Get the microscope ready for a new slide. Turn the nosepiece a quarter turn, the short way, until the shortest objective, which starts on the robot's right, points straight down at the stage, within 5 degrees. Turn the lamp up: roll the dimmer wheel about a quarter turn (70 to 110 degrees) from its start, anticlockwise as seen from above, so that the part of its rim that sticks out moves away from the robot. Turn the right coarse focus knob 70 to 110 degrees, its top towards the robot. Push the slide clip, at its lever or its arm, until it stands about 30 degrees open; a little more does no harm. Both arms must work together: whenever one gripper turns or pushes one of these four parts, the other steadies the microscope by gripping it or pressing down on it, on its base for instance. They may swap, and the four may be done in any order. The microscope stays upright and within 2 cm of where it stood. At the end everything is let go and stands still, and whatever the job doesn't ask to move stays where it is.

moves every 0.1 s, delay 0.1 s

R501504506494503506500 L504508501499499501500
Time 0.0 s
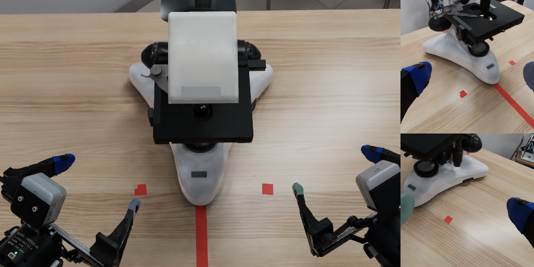C563 R541648322456534583586488550100e567615226 L470643316556523579582499442100e435614223

R502507512488506513500 L509516501497498502500
R502508521483509519490 L514525502495496503500
R501509525480510522491 L517529503495495504500
R501507529480512522490 L519530504495494503500
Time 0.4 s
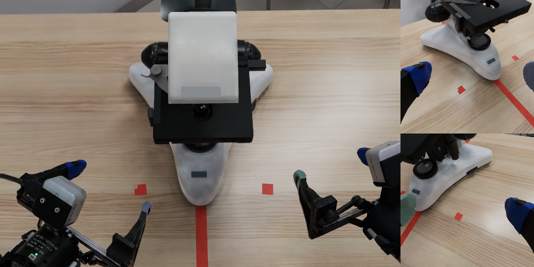C563 R542654328457545578590523537091e567619232 L475652317551530581584500447100e439618224

R501507531481513522494 L519529505495494503500
R500505532482513523493 L519529506496494503500
R499505532481514523495 L519528507496493503500
R499504533482515522493 L519529508496492502500
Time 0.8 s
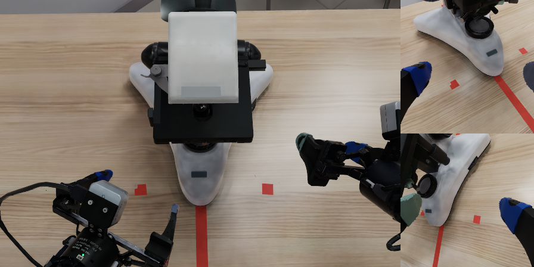C563 R543660338456555571581558506082e565626245 L482664319542537583589501455100e448624226

R498503533483516522495 L520528509496492502500
R496504534482518522494 L521528510496491502500
R494504534481518521500 L522527511496490501500
R491502536481518520495e473507546 L521526511496490500500e518512520
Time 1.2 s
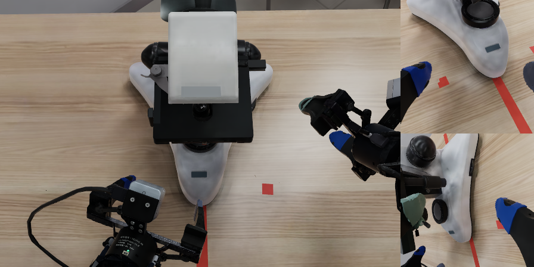C563 R542664349456562565557575467074e559631260 L489675324529543586595501467100e458630232

R491500537480519520500e470503549 L520524512497491500500e513511522
R487496541480521520500 L517520510498493501500
R485495542480520519500 L515516508498494500500
R480494540482517515500 L510512506499496500500
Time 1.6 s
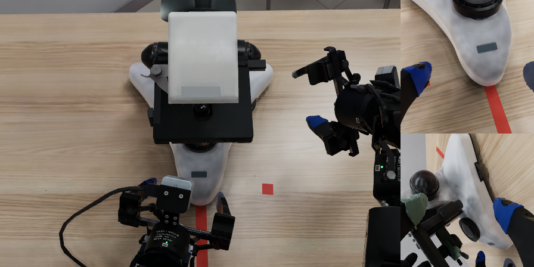C563 R537667361456571555524568431071e547629279 L496684328519546587598500479100e464633239

R476493538484515513500 L508509505499497501500e497505515
R466488532488512516500 L505505503e491505513
R468487526492508513500 L503502502501500501500
R485489516497505507500 L499502501
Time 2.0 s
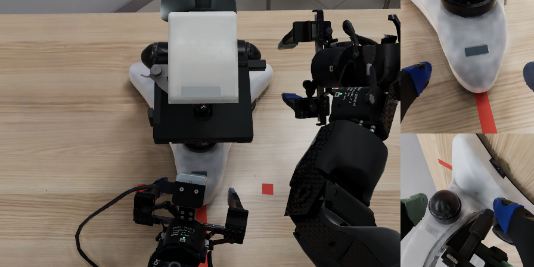C563 R529667371456577547504553416071e532619296 L498686330516547587598500482100e465635243

R494492508500502503500
R501498502
hold
hold
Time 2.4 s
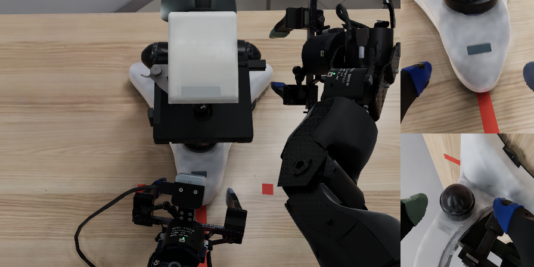C563 R527665373455576547501553415071e530615300 L498686330515547587598501482100e465635243

hold
R502500501
hold
hold
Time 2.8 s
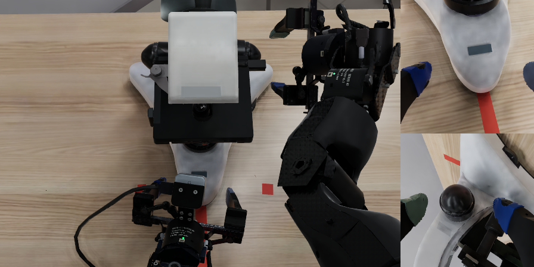C563 R527665373455576547501553415071e530615300 L498686330515547587598501482100e465635244

R502499501
R502499501
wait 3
R494502503 L501505504500499500500
R489505506499500500500 L502509509500498500500
R483506508498500501500 L503512513500496500500
R480506509497500501500 L502513515500495500500e506504524
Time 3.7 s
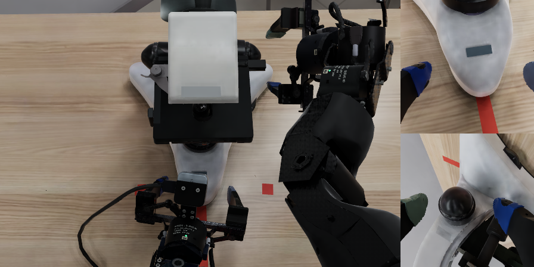C563 R524667375456577546501551414071e530613301 L499689333513546588599501485100e467636247

R484504508 L502512511499497500500e502503521
R490501507 L503508508500500501500
R497500504500500501460 L501505503500499501460
R500499502500500501460 L501502501500499500460
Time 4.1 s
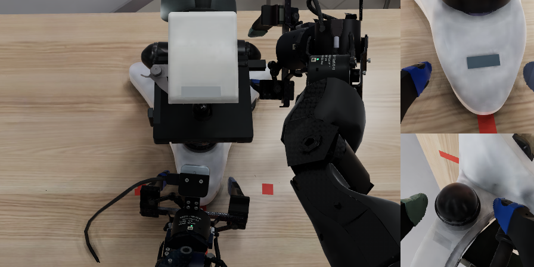C563 R518669377455578544501549413057e531610304 L499693336510546588599501488086e468636253

R502499501500501500460 L501500500500500500460
R502500500500501500460 L501500500500500500460
R501501499499500500460 L501500500500500500460
R502500500499501500460 L501500500499500500460
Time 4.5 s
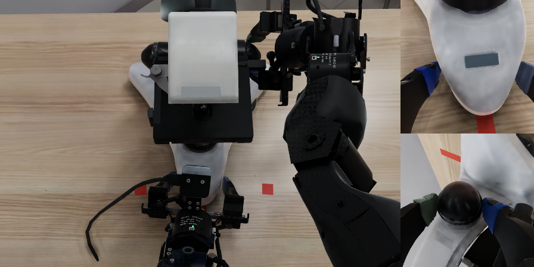C563 R518668377455577544501550413047e531611303 L499693336510546588599501488080e469636254

R502500500508501500490 L501500500
R502499501517500500490
R502500500527500500490
R501500500532500500490 Le494501504
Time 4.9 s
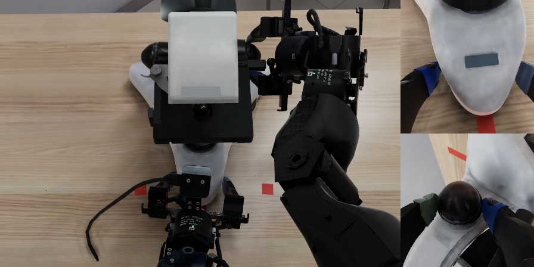C563 R518668378454567558500566425047e529616298 L499693336510546588599501488080e468636254

R501501499536497500490 Le493501505
R502500499535495501490
R503500500527496501490
R503500500519498501490
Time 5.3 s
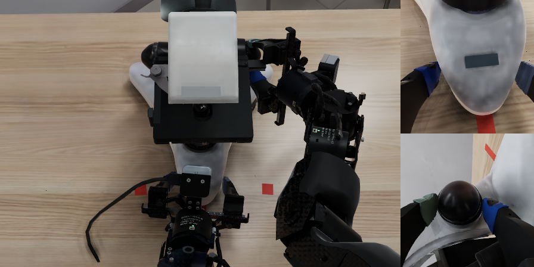C563 R518668379449532580501593464047e531624290 L499693336510547588599501488080e467637255

R502500500509499500522
R502500500502499500522
R502500500500500500518
hold
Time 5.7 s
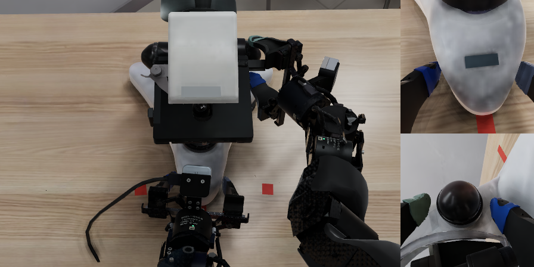C563 R518668379448525582501596471068e534624291 L499693336510547588599501488080e467637255

hold
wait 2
R500500499492501500500
R500501499483502500500
R498498500475504499500
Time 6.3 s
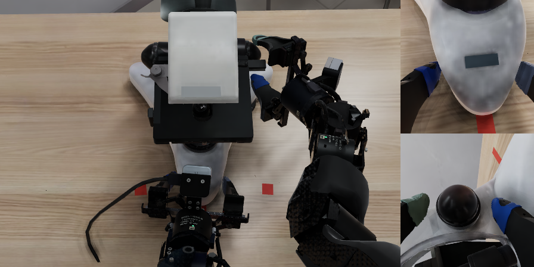C563 R520668379450535579500591459068e533624291 L499693336510547588599501488080e467637255

R495499499469504498500e493496504
R496494502469503498500e504488516 Le495501504
R497495502469500498500 Le495501505
R504495504476500498500
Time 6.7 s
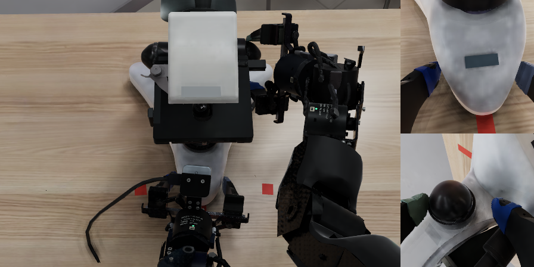C563 R518670376454569556499562422068e531620295 L499693336510547588599501488080e466637255

R502493505483500499500
R502495504491500499460
R492491505498500505460
R495496501500499502460
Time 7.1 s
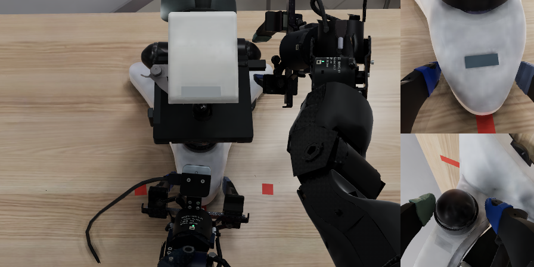C563 R520668378457578545500550413041e533612303 L499693336510547588599501488080e465637256

R497499499500500501460
R497500499500500501460
R496500499499499501460
R497500499508499501490
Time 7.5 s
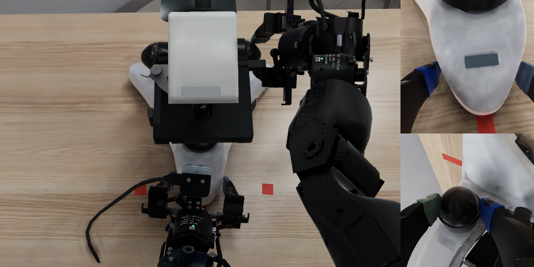C563 R520668378457578545500550413041e532613302 L499693336510547588599501488080e465637256

R497500499517499501490
R496500499526499501490
R496501498531499500490
R496501498534496501490
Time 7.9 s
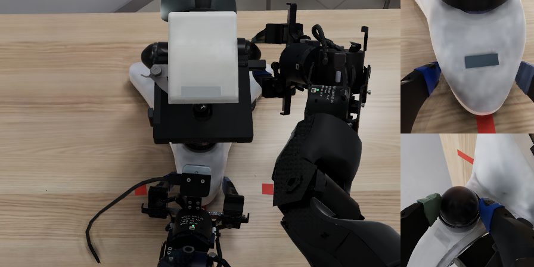C563 R520668378455563564500571430041e529619296 L499693336510547588599501488080e465637256

R496501498534494502490
R498501499527495502490
R497501498519496501490
R497501499508498501529
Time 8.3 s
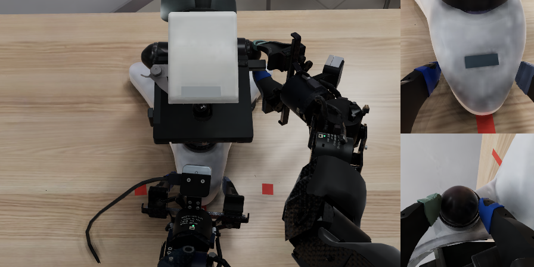C563 R520667379450529582501595468041e533625290 L499693336510547588599501488080e465637256

R497502499501498501529
R497501499500499500524
R499500500500500500506
hold
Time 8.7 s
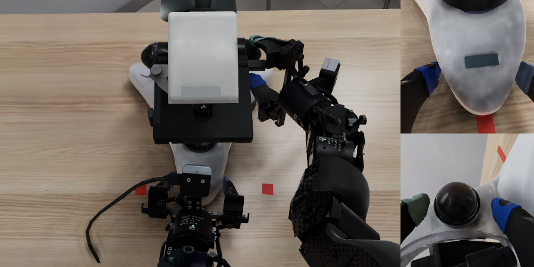C563 R519668379448525582500596471068e535624291 L499693336510547588599501488080e465637256

hold
hold
R512501497
R524501494
R530505488
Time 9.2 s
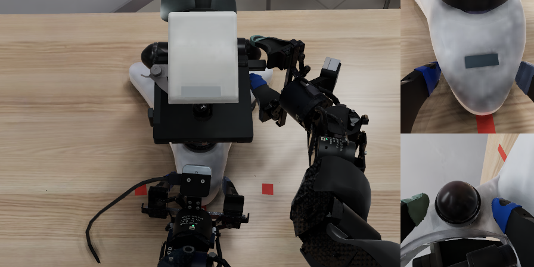C563 R521667378447524581500596472068e535625290 L499693336510547588599501488080e465637256

R527508483
R514518475492505496493
R506526469485510493493e480520460
R496527468484511494488e478517459
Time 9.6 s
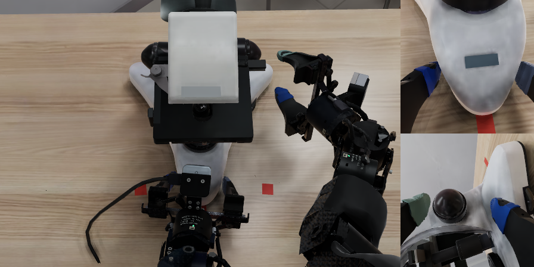C563 R532672371457534584502593463062e535629283 L499693336510547588599501488080e465637256

R490530468483508493492
R493522477486507495492 Le496500504
R494513484491505497500 Le496500504
R496506492496502498500
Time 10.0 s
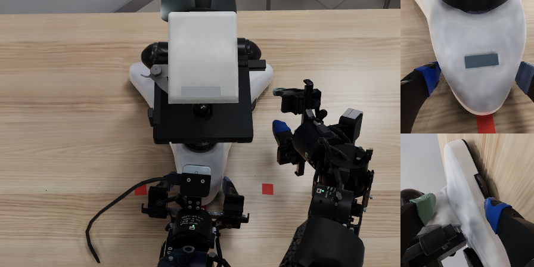C563 R530682361469553579504584445051e529632273 L499693336510547588599501488080e465637256

R497503496
R498500499
hold
R498500499
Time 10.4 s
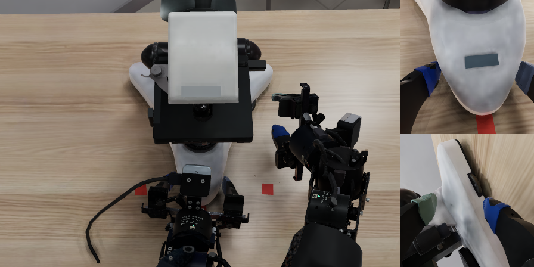C563 R530682360470554579504583444051e529633271 L499693336510547588599501488080e464637257

R498501499
R497501500
R497500500
R498500500
R498500500
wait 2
R498500500
R496511504495505499460
R493522509490509498460
R488528512487509497464
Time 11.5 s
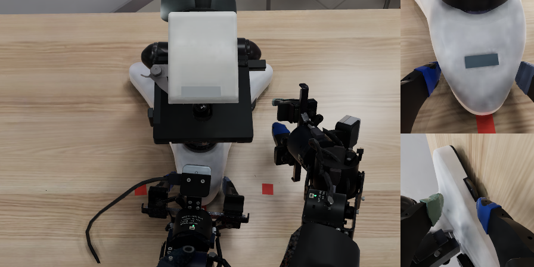C563 R530686361475558577502580440027e529632272 L499693336510547588599501488080e464637257

R487528515487510497483
R489519513491507498500
R491510510494504499500
R493505506498502500500
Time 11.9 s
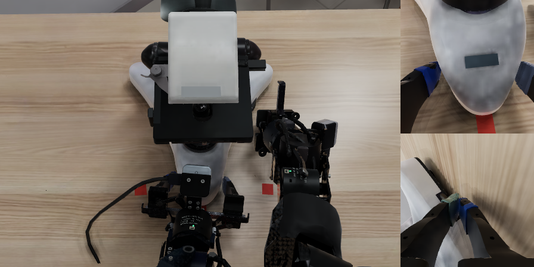C563 R526697365488572568498569427000e528629282 L499693336510547588599501488080e464637257

R491503504
R489500503
R487497505
R493494509
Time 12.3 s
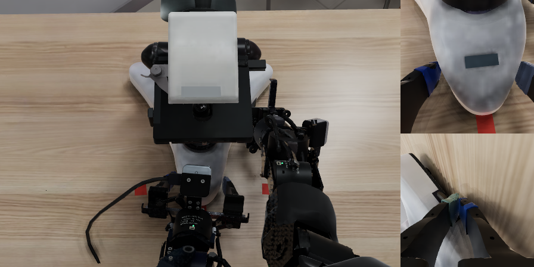C563 R524698366491573568496568427000e529627285 L499693336510547588599501488080e464637257

R496493512
R495491513
R494491513502499502500
R503493511502499502500
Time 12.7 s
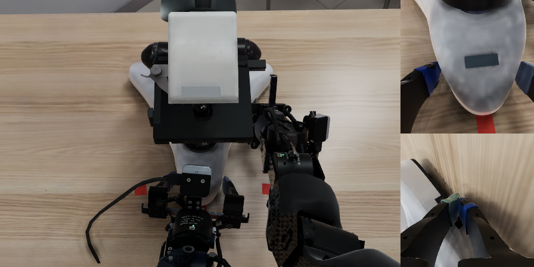C563 R525698368492574567497567426000e530626287 L499693336510547588599501488080e464637257

R512495508503498503500
R503500497502499502500
R493505486
R484504489
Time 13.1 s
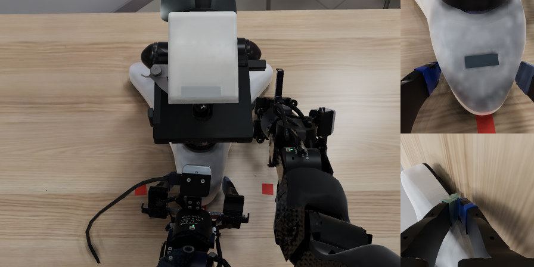C563 R526696368489571569496569428000e531626288 L499693336510547588599501488080e464637257

R480500496
R490495505
R494493510
R495491513502498502500
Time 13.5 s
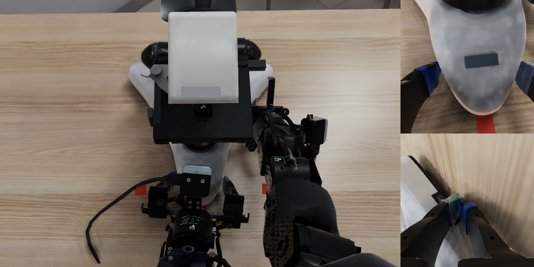C563 R524698366492574567497567425000e529627286 L499693336510547588599501488080e464637257

R494490514503498503500
R503492511503499503500
R512494508503499503500
R504500497502499502500
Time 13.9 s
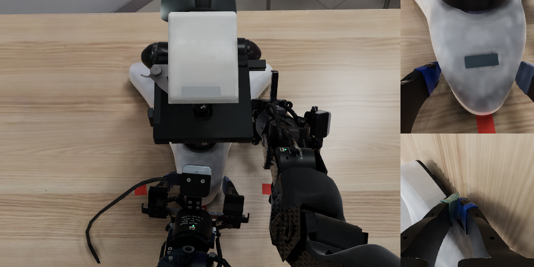C563 R525696369488573568497568426000e530626288 L499693336510547588599501488080e464637257

R493505488
R485504489
R480500496
R490495506
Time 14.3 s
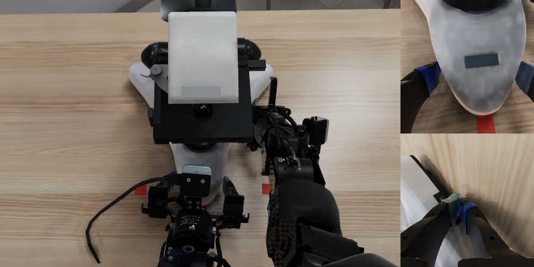C563 R524698366490573568496568427000e530627286 L499693336510547588599501488080e464637257

R494493510
R495491512502498502500
R493491513503498503500
R503493511503498503500
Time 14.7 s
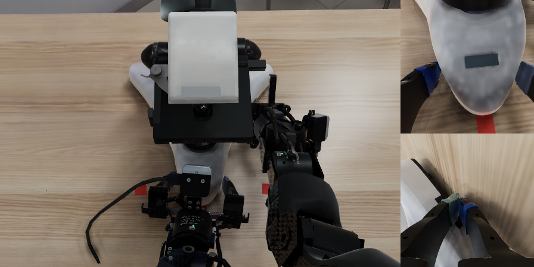C563 R525698368492574567497567426000e530626288 L499693336510547588599501488080e464637257

R512496507502498503500
R504500497
R493504487
R484503489
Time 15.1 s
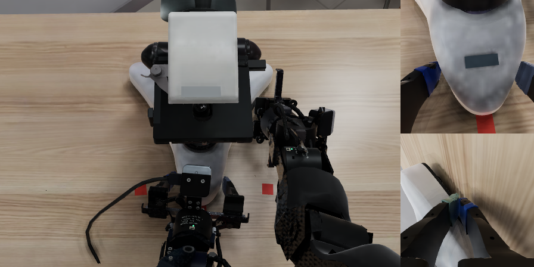C563 R526696369488572569496569428000e532626288 L499693336510547588599501488080e464637257

R479501495
R490495506
R495492511
R495491513503498502500
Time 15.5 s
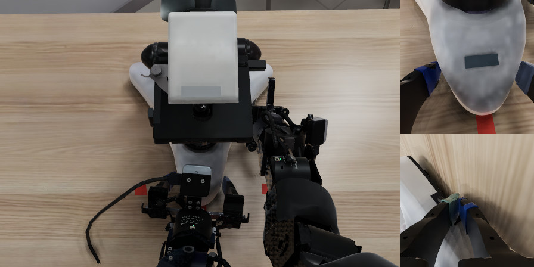C563 R524697366492574567496567426000e529627286 L499693336510547588599501488080e464637257

R500500500500500500500
R500500500
R496502498
R497502499
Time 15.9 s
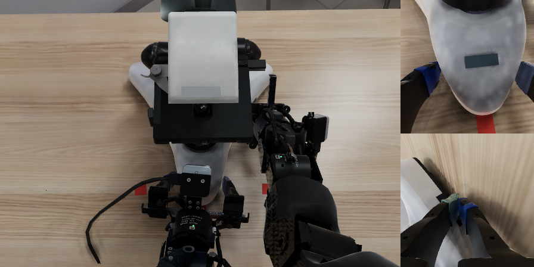C563 R524698366492574567497567425000e529627286 L499693336509547588599501488080e464637257

hold
R498499501
R504493494502498501520
R510486487502498502520
R508483485502499501540
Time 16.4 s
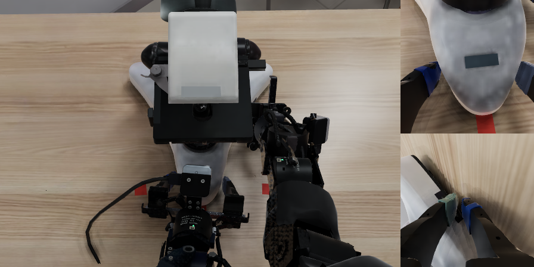C563 R526695365489573568497568427018e529629282 L499693336509547588599501488080e464637257

R501483486502498501532
R497490492502498501519
R500498496
R499501498
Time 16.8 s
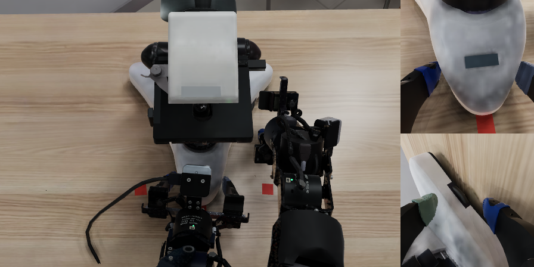C563 R526690362488571569497569428050e529632275 L499693336509547588599501488080e464637257

hold
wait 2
R503492500507494503506
R507484500514489506506
R517474498515486506512
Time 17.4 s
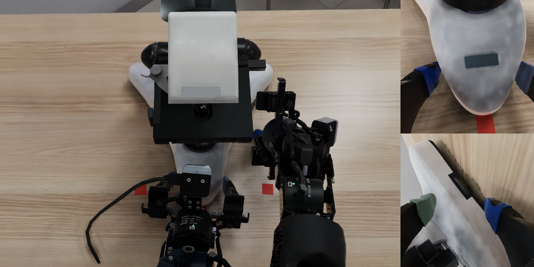C563 R524688362479565573497574433054e530632273 L499693336509547588599501488080e464637257

R519467496513484507510
R515462509501488507509
R510462520487492505505
R504461532482496503500e507480551
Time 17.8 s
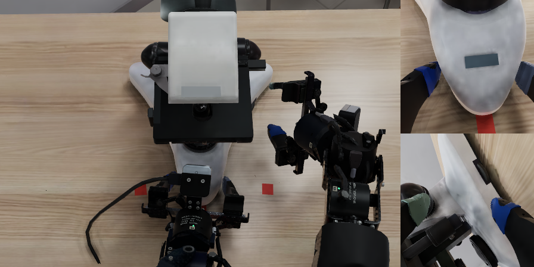C563 R527675362456560567499574432068e537631276 L499693336509547588599501488080e464637257

R501464536480498501500e471460571
R499474529483500502500
R485477522485500507500
R482481516494500508500
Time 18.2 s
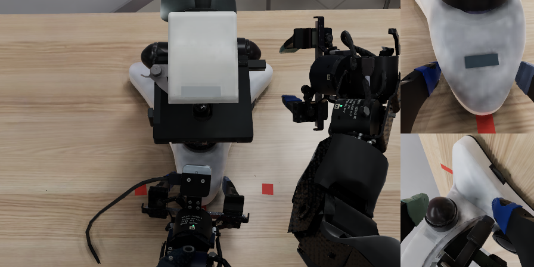C563 R530668371458577547504554416069e533621294 L499693336509547588599501488080e464637257

R490486511501500505500
R499497502
hold
hold
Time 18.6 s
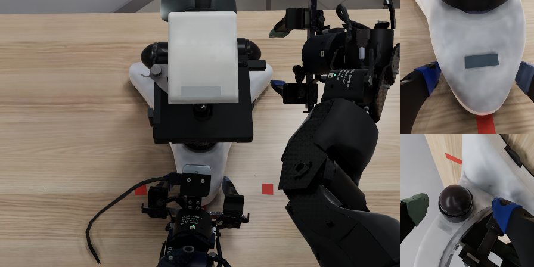C563 R527665373454575548501554416069e530617298 L499693336509547588599501488080e464637257

hold
R508502490507494496500 L500500500500500500521
R516503481514488492500 L500500500500500500521
R521512467520484485500 L497490489501502499517
R520516459524482482500 L495483475500505499500
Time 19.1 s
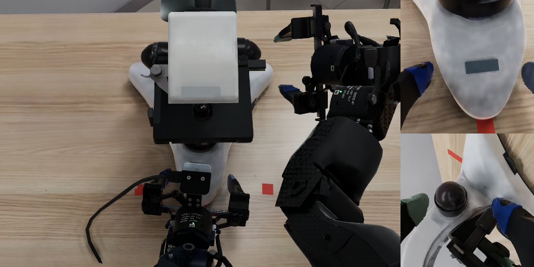C563 R531664370453570554515566427069e530621293 L499691337510546588599501488097e463636256

R512521453524482481505 L486472469503509500500
R504524452523483480505e503528438 L481464468505511499500
R496528450524486478520e502523428 L477458474507512498500
R493534445524487476518 L477455480509512497500e461478470
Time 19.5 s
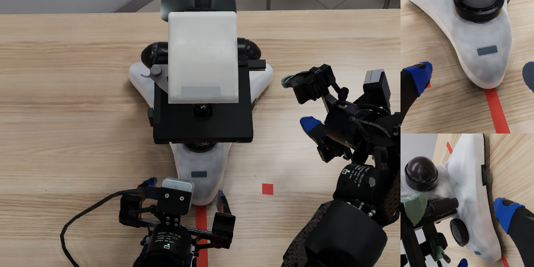C563 R535670353457556571553579470081e529632270 L493677325523540589597501474099e447632244

R489534445522488476519 L480450490511509496491e470478475
R484529450522488476511 L482447496511505496491
R473522455520486474505e508493446 L491445501512503495478
R464518458518485472500e512491451 L496444504514501495482
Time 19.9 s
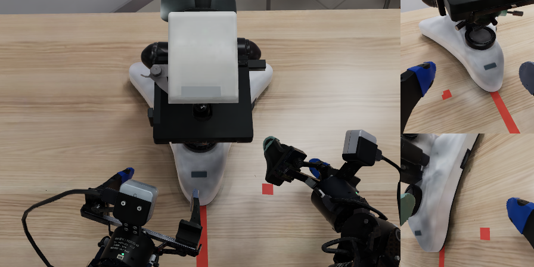C563 R532679337465543583582557505100e530633248 L486656324533524591594501466083e437626238

R454516463517484471500 L504458514512496495473
R449515469517485473500 L509470525511492496481
R448517483516491475500 L517485528508490497479e540523509
R449520494516496477500e499504511 L520498525504490499487e547522508
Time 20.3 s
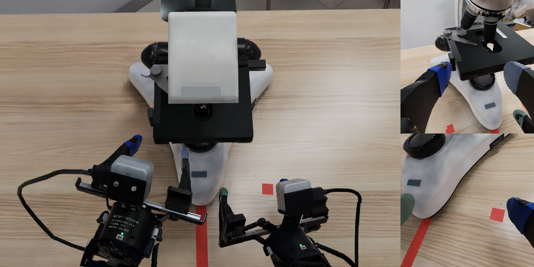C563 R515685327467535588594513531100e531631239 L490642332526506596596502474051e442629239

R458517504510501487500e496507520 L520504520501489499489
R467514508504503494500 L519504518501489500494
R484509512501506498500 L518505511500493500500
R486505512500505501500 L514505508499495500500
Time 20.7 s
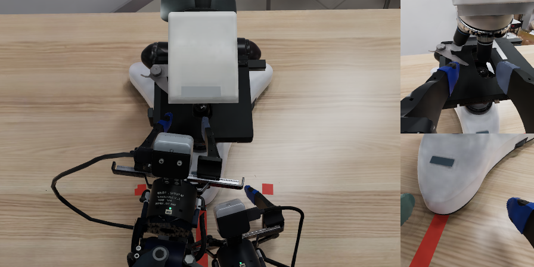C563 R503691328476531592596498526100e529633244 L497642340512504599599501488041e457635243

R494501509500503501500 L507504503499497500500e517501499
R495499504 L504503500e511499496
L499504498
L499504498
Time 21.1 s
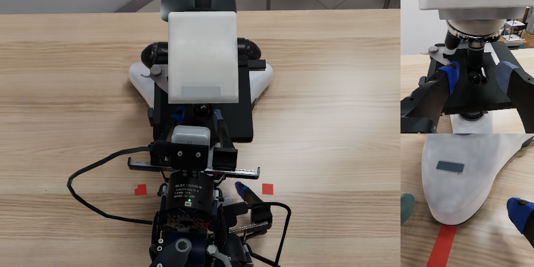C563 R502691330478531592597499524100e529634248 L499643341510504599600500490041e462635245

L500503498
L500502498
L500502498
L500503498
L500503498
L500502498
L500502498
L500502498
L500502498
L500502498
hold
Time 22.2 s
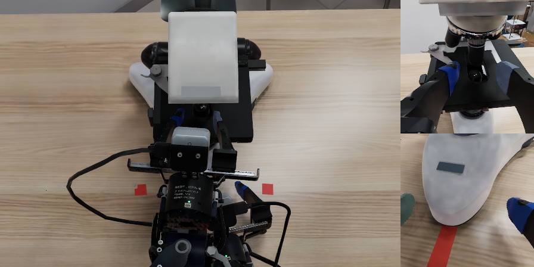C563 R501691330478531592597499524100e529634248 L499643341510505599600501490041e462635244

hold
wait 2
R499501505 L500500506500498500500
R499501509500501500500 L501501512500497501500
R497500513501502500500 L501501515500496501500
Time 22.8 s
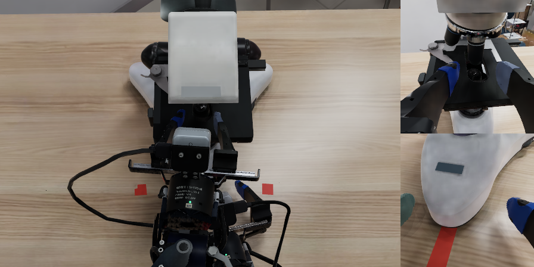C563 R502691332479531593597499523100e529634250 L499643342508505600600501491041e464635245

R496501514501502500500 L500501515500496501500
R495500512 L500502515499496500500
R496499510500501500500 L500502515499496500500
R498499505500501500460 L500501509500498500460
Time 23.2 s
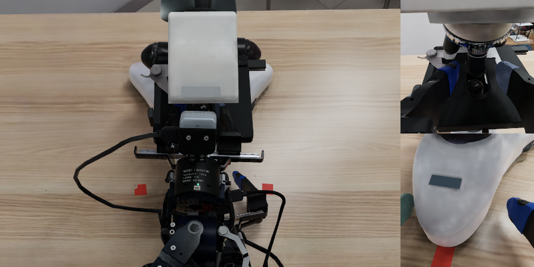C563 R501691336481531593598499520100e529634254 L499643348503505600600501497041e467636250

R498500501500499500460 L500501504500499500460
R499501500500499500460 L499501501499499500474
R500501500500500500460 L500502501499500500479
R500501500500500500460 L500501501499500500479
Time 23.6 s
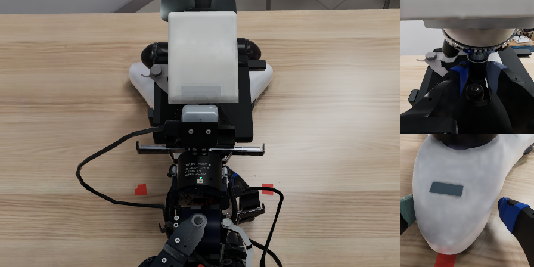C563 R500691337481530593598499520081e529634255 L499643349503505600600501497022e468636251

R500501500500500500460 L499501501500500500479
L498501501500505502490
L497501501499510504490
L497501502499515506490
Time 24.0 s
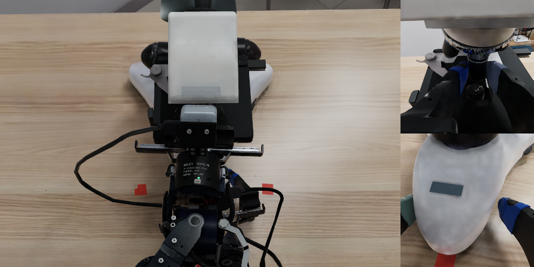C563 R500691337481530594598499520081e529635256 L499643349509505599600504491022e464636251

Re509502503 L496500502500517507490
Re511502504 L496500503500519507490
L496499503500519507490
L497499503500519508490
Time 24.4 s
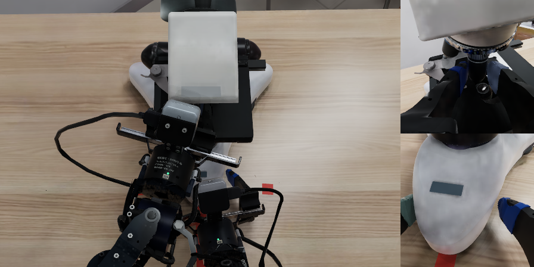C563 R500691337482530594598499520081e531635256 L498643349533506594594512467022e452635253

L497499504500519508490
L497499505500519508490
L497499505500519508490
Re508501504 L497499505500519508490
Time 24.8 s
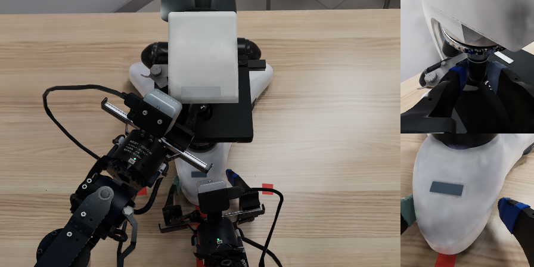C563 R500691337482530594598499520081e532635257 L496643349556510582580520443022e441632259

Re509501505 L497499506500518508490
L498498506500518508490
L499498506500518507490
L499498506501518507490
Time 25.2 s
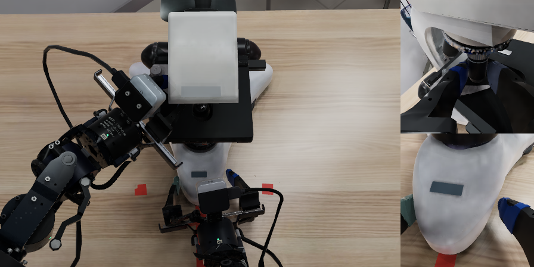C563 R500691337482530594598499520081e533635258 L495643350574517564559527424022e434628267

L500498506501518507490
L501499506501518507490
L501498506501518507490
Re506500504 L501499506500518507490e495476535
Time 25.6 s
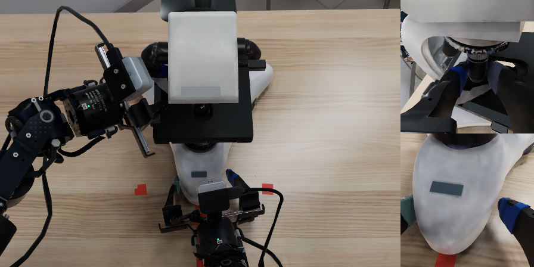C563 R500691337482530594598499520081e534635258 L494642352587524543535531412022e431621278

Re507500505 L502499506500518507490e493467539
L502499506501518508490
L503499506501518508490
L503499506501515506490
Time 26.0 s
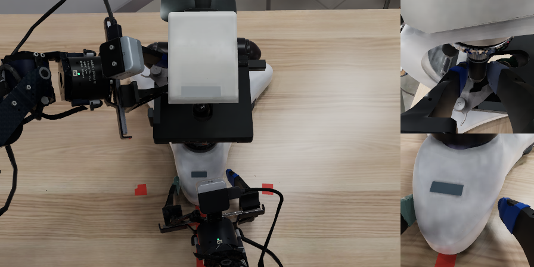C563 R500691337482530594598499520081e535635259 L494642353592533520508533406022e430610292

L504499505501511505490
L504499504501506503490
L504500502
L505500501501500501517
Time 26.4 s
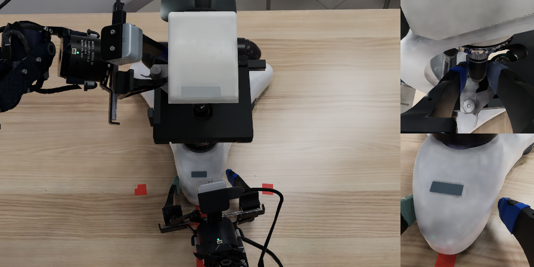C563 R500691337482530594598499520081e535635259 L494642354593536510497533406022e432602299

L505499501501500500517
L504499501501500500513
hold
hold
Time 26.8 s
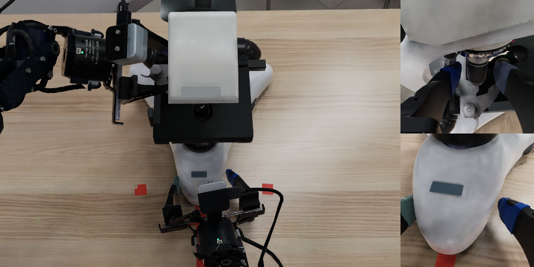C563 R500691337482530594598499520081e535635259 L495642354592537510497533406037e433602300

hold
hold
L496498500
L493497500
L493497500
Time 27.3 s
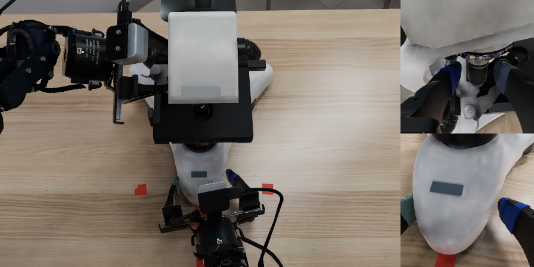C563 R500691337482530594598499520081e535635260 L495641354592537510497534406037e432602300

Re505500504 L493498500
Re506500505 L493497499
L492497498
L491497498
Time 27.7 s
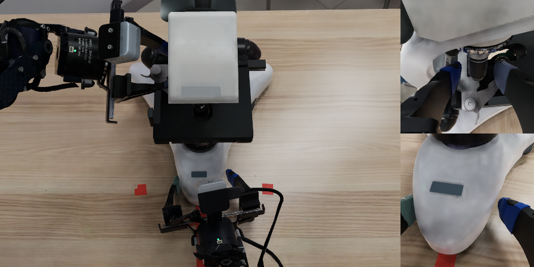C563 R500691337482530594598499520081e536635260 L492641353592537510497534406037e431601299

L494498499
L497499500
L498499500
hold
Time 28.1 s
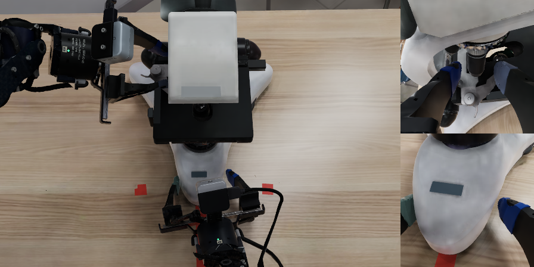C563 R500691337482530594598499520081e536635261 L491640353592537510497534406037e430600299

hold
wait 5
L486506499497496496494
L473512499494491491494
L476514500494492495500
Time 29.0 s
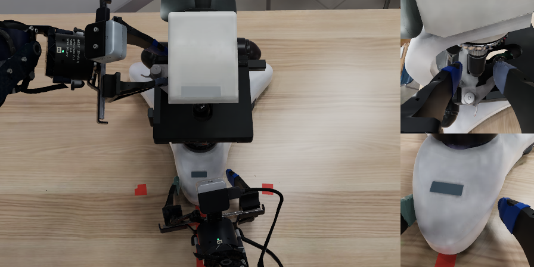C563 R500691337482530594598499520081e536635261 L487640353594530513504531405032e429601297

L482514501495491497500
L484510502495488494500
L483516503494486496494e494519481
L487517505494485497494e496520482
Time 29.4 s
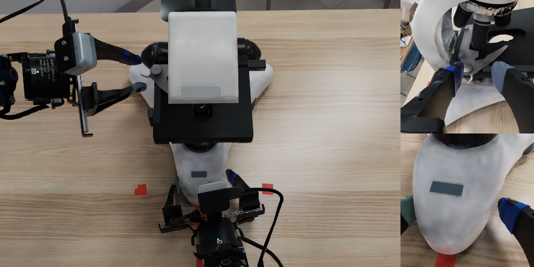C563 R500691337482530594598499520081e536635261 L479646354593527527521524405029e427605293

L494511510496484496495
L495513512496484499500
L500508511498490500500
L504503508
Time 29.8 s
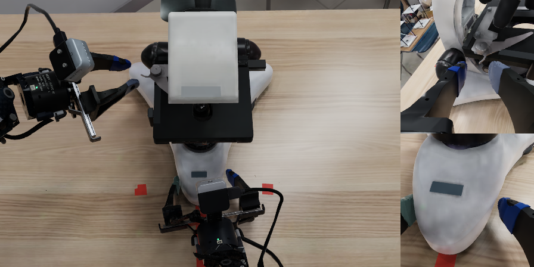C563 R500691337482530594598499520081e536635261 L477649358587525543539519410025e426610288

L503501509
L503502509
L502501509
L503500507
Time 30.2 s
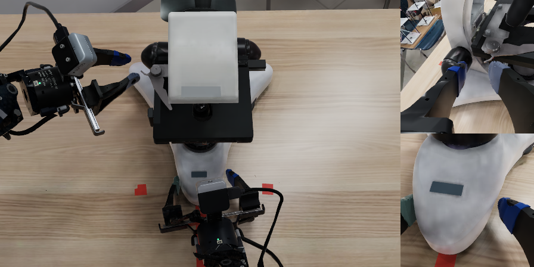C563 R500691337482530594598499520081e536635261 L477650362586525545541519411025e428611290

L504500503
L505501501
L501501496
L499501494
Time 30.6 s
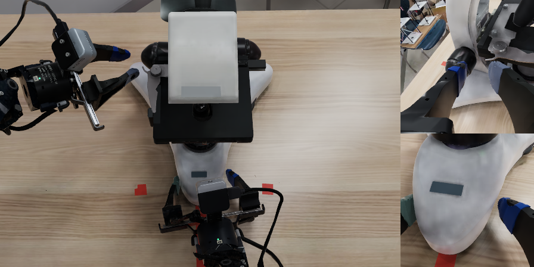C563 R500691337482530594598499520081e536635261 L476650363586525545542519411025e429610291

L499501494
L496502495
L495502495
L494502494
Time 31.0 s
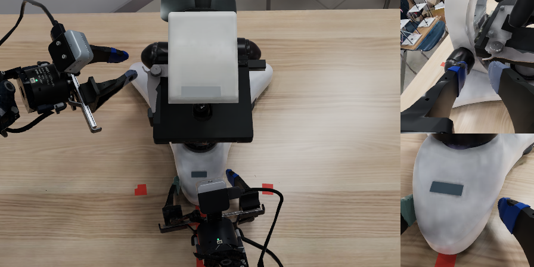C563 R500691337482530594598499520081e536635261 L475649362586524545541519411025e428610290

L494503494
L494503494
L497503496
L499503498
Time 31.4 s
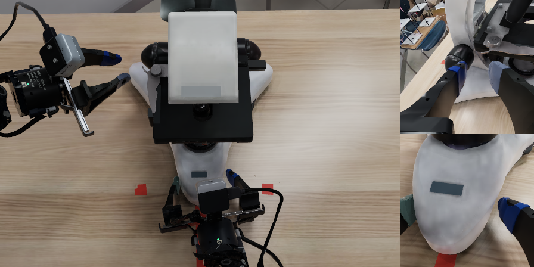C563 R500691337482530594598499520081e536635261 L473649360586524545541519411025e426610289

L501502498
L501502498
L500503498
L500503499
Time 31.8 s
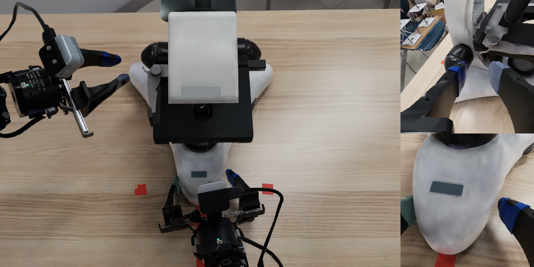C563 R500691337482530594598499520081e536635261 L473649360586524545541519411025e426610289

L500503499
L500503499
L500503498
L500503498
L500502499
L500503499
L500503499
R499500500499500500520 L500502499
R499500500499500500520 L500502499
R500500499500499500516 L501503498
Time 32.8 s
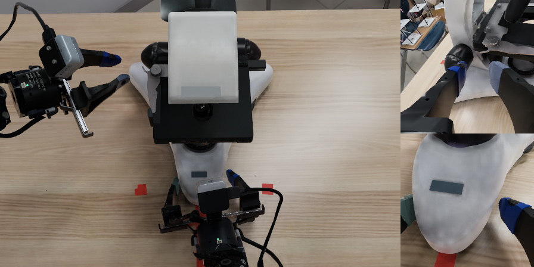C563 R500692337482532593598499520098e536635261 L473649360586524545541519411025e426610289

L501503498
L500503499
L500503499
L500503499
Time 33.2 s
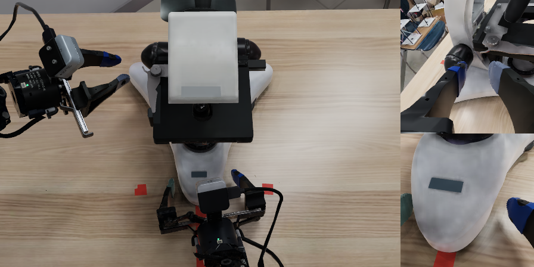C563 R500692337481531593598499520100e538635260 L473649360586524544541519411025e425610288

R503494486500497500500 L493501491498499500509
R505489473498494499500 L486499483497497500509
R513486464496492499500 L480498478497494500516
R519483464496491499500 L481496476498494499512
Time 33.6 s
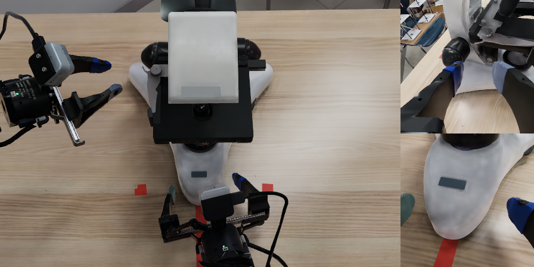C563 R501688331476532592597499526100e544635255 L469649356585525547544516412035e422608284

R521485474498493498500 L486497480498496500512
R518488482498494498500 L490498486498498500507
R510494491499497499500 L497498493
R504498496e503498493 L499500497
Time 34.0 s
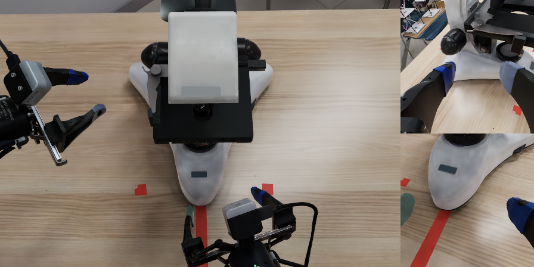C563 R508682323468535588594498535100e558631248 L464648349582526550548514414049e416605276

R500501498e497500495 L500500500
hold
hold
hold
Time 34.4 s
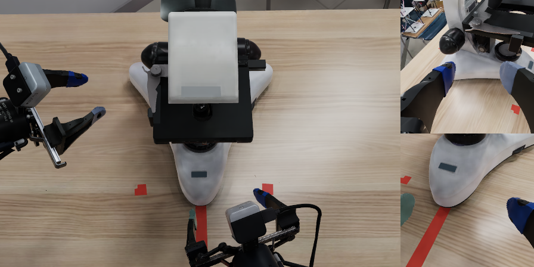C563 R508682322467535588593498536100e559630247 L464648348583526550548514413049e416605276

hold
hold
hold
hold
hold
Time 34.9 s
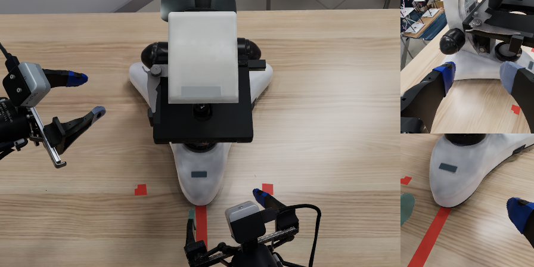C563 R508682322467535588594498535100e558631247 L464648349583526550548514414049e416605276

hold
hold
hold
hold
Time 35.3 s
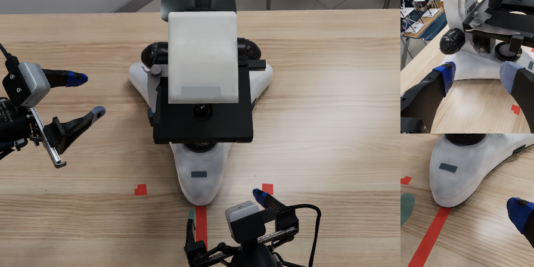C563 R508682322467535588594498535100e558631247 L464648349583526550548514414049e416605276

hold
hold
hold
hold
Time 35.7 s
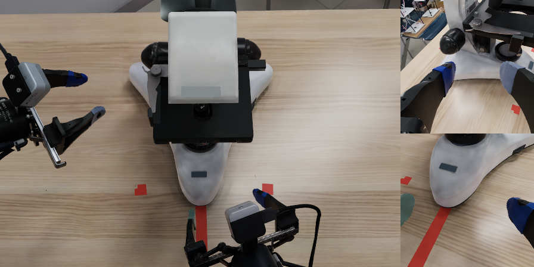C563 R508682322467535588594498535100e558631247 L464648349582526550548514414049e416605276

done
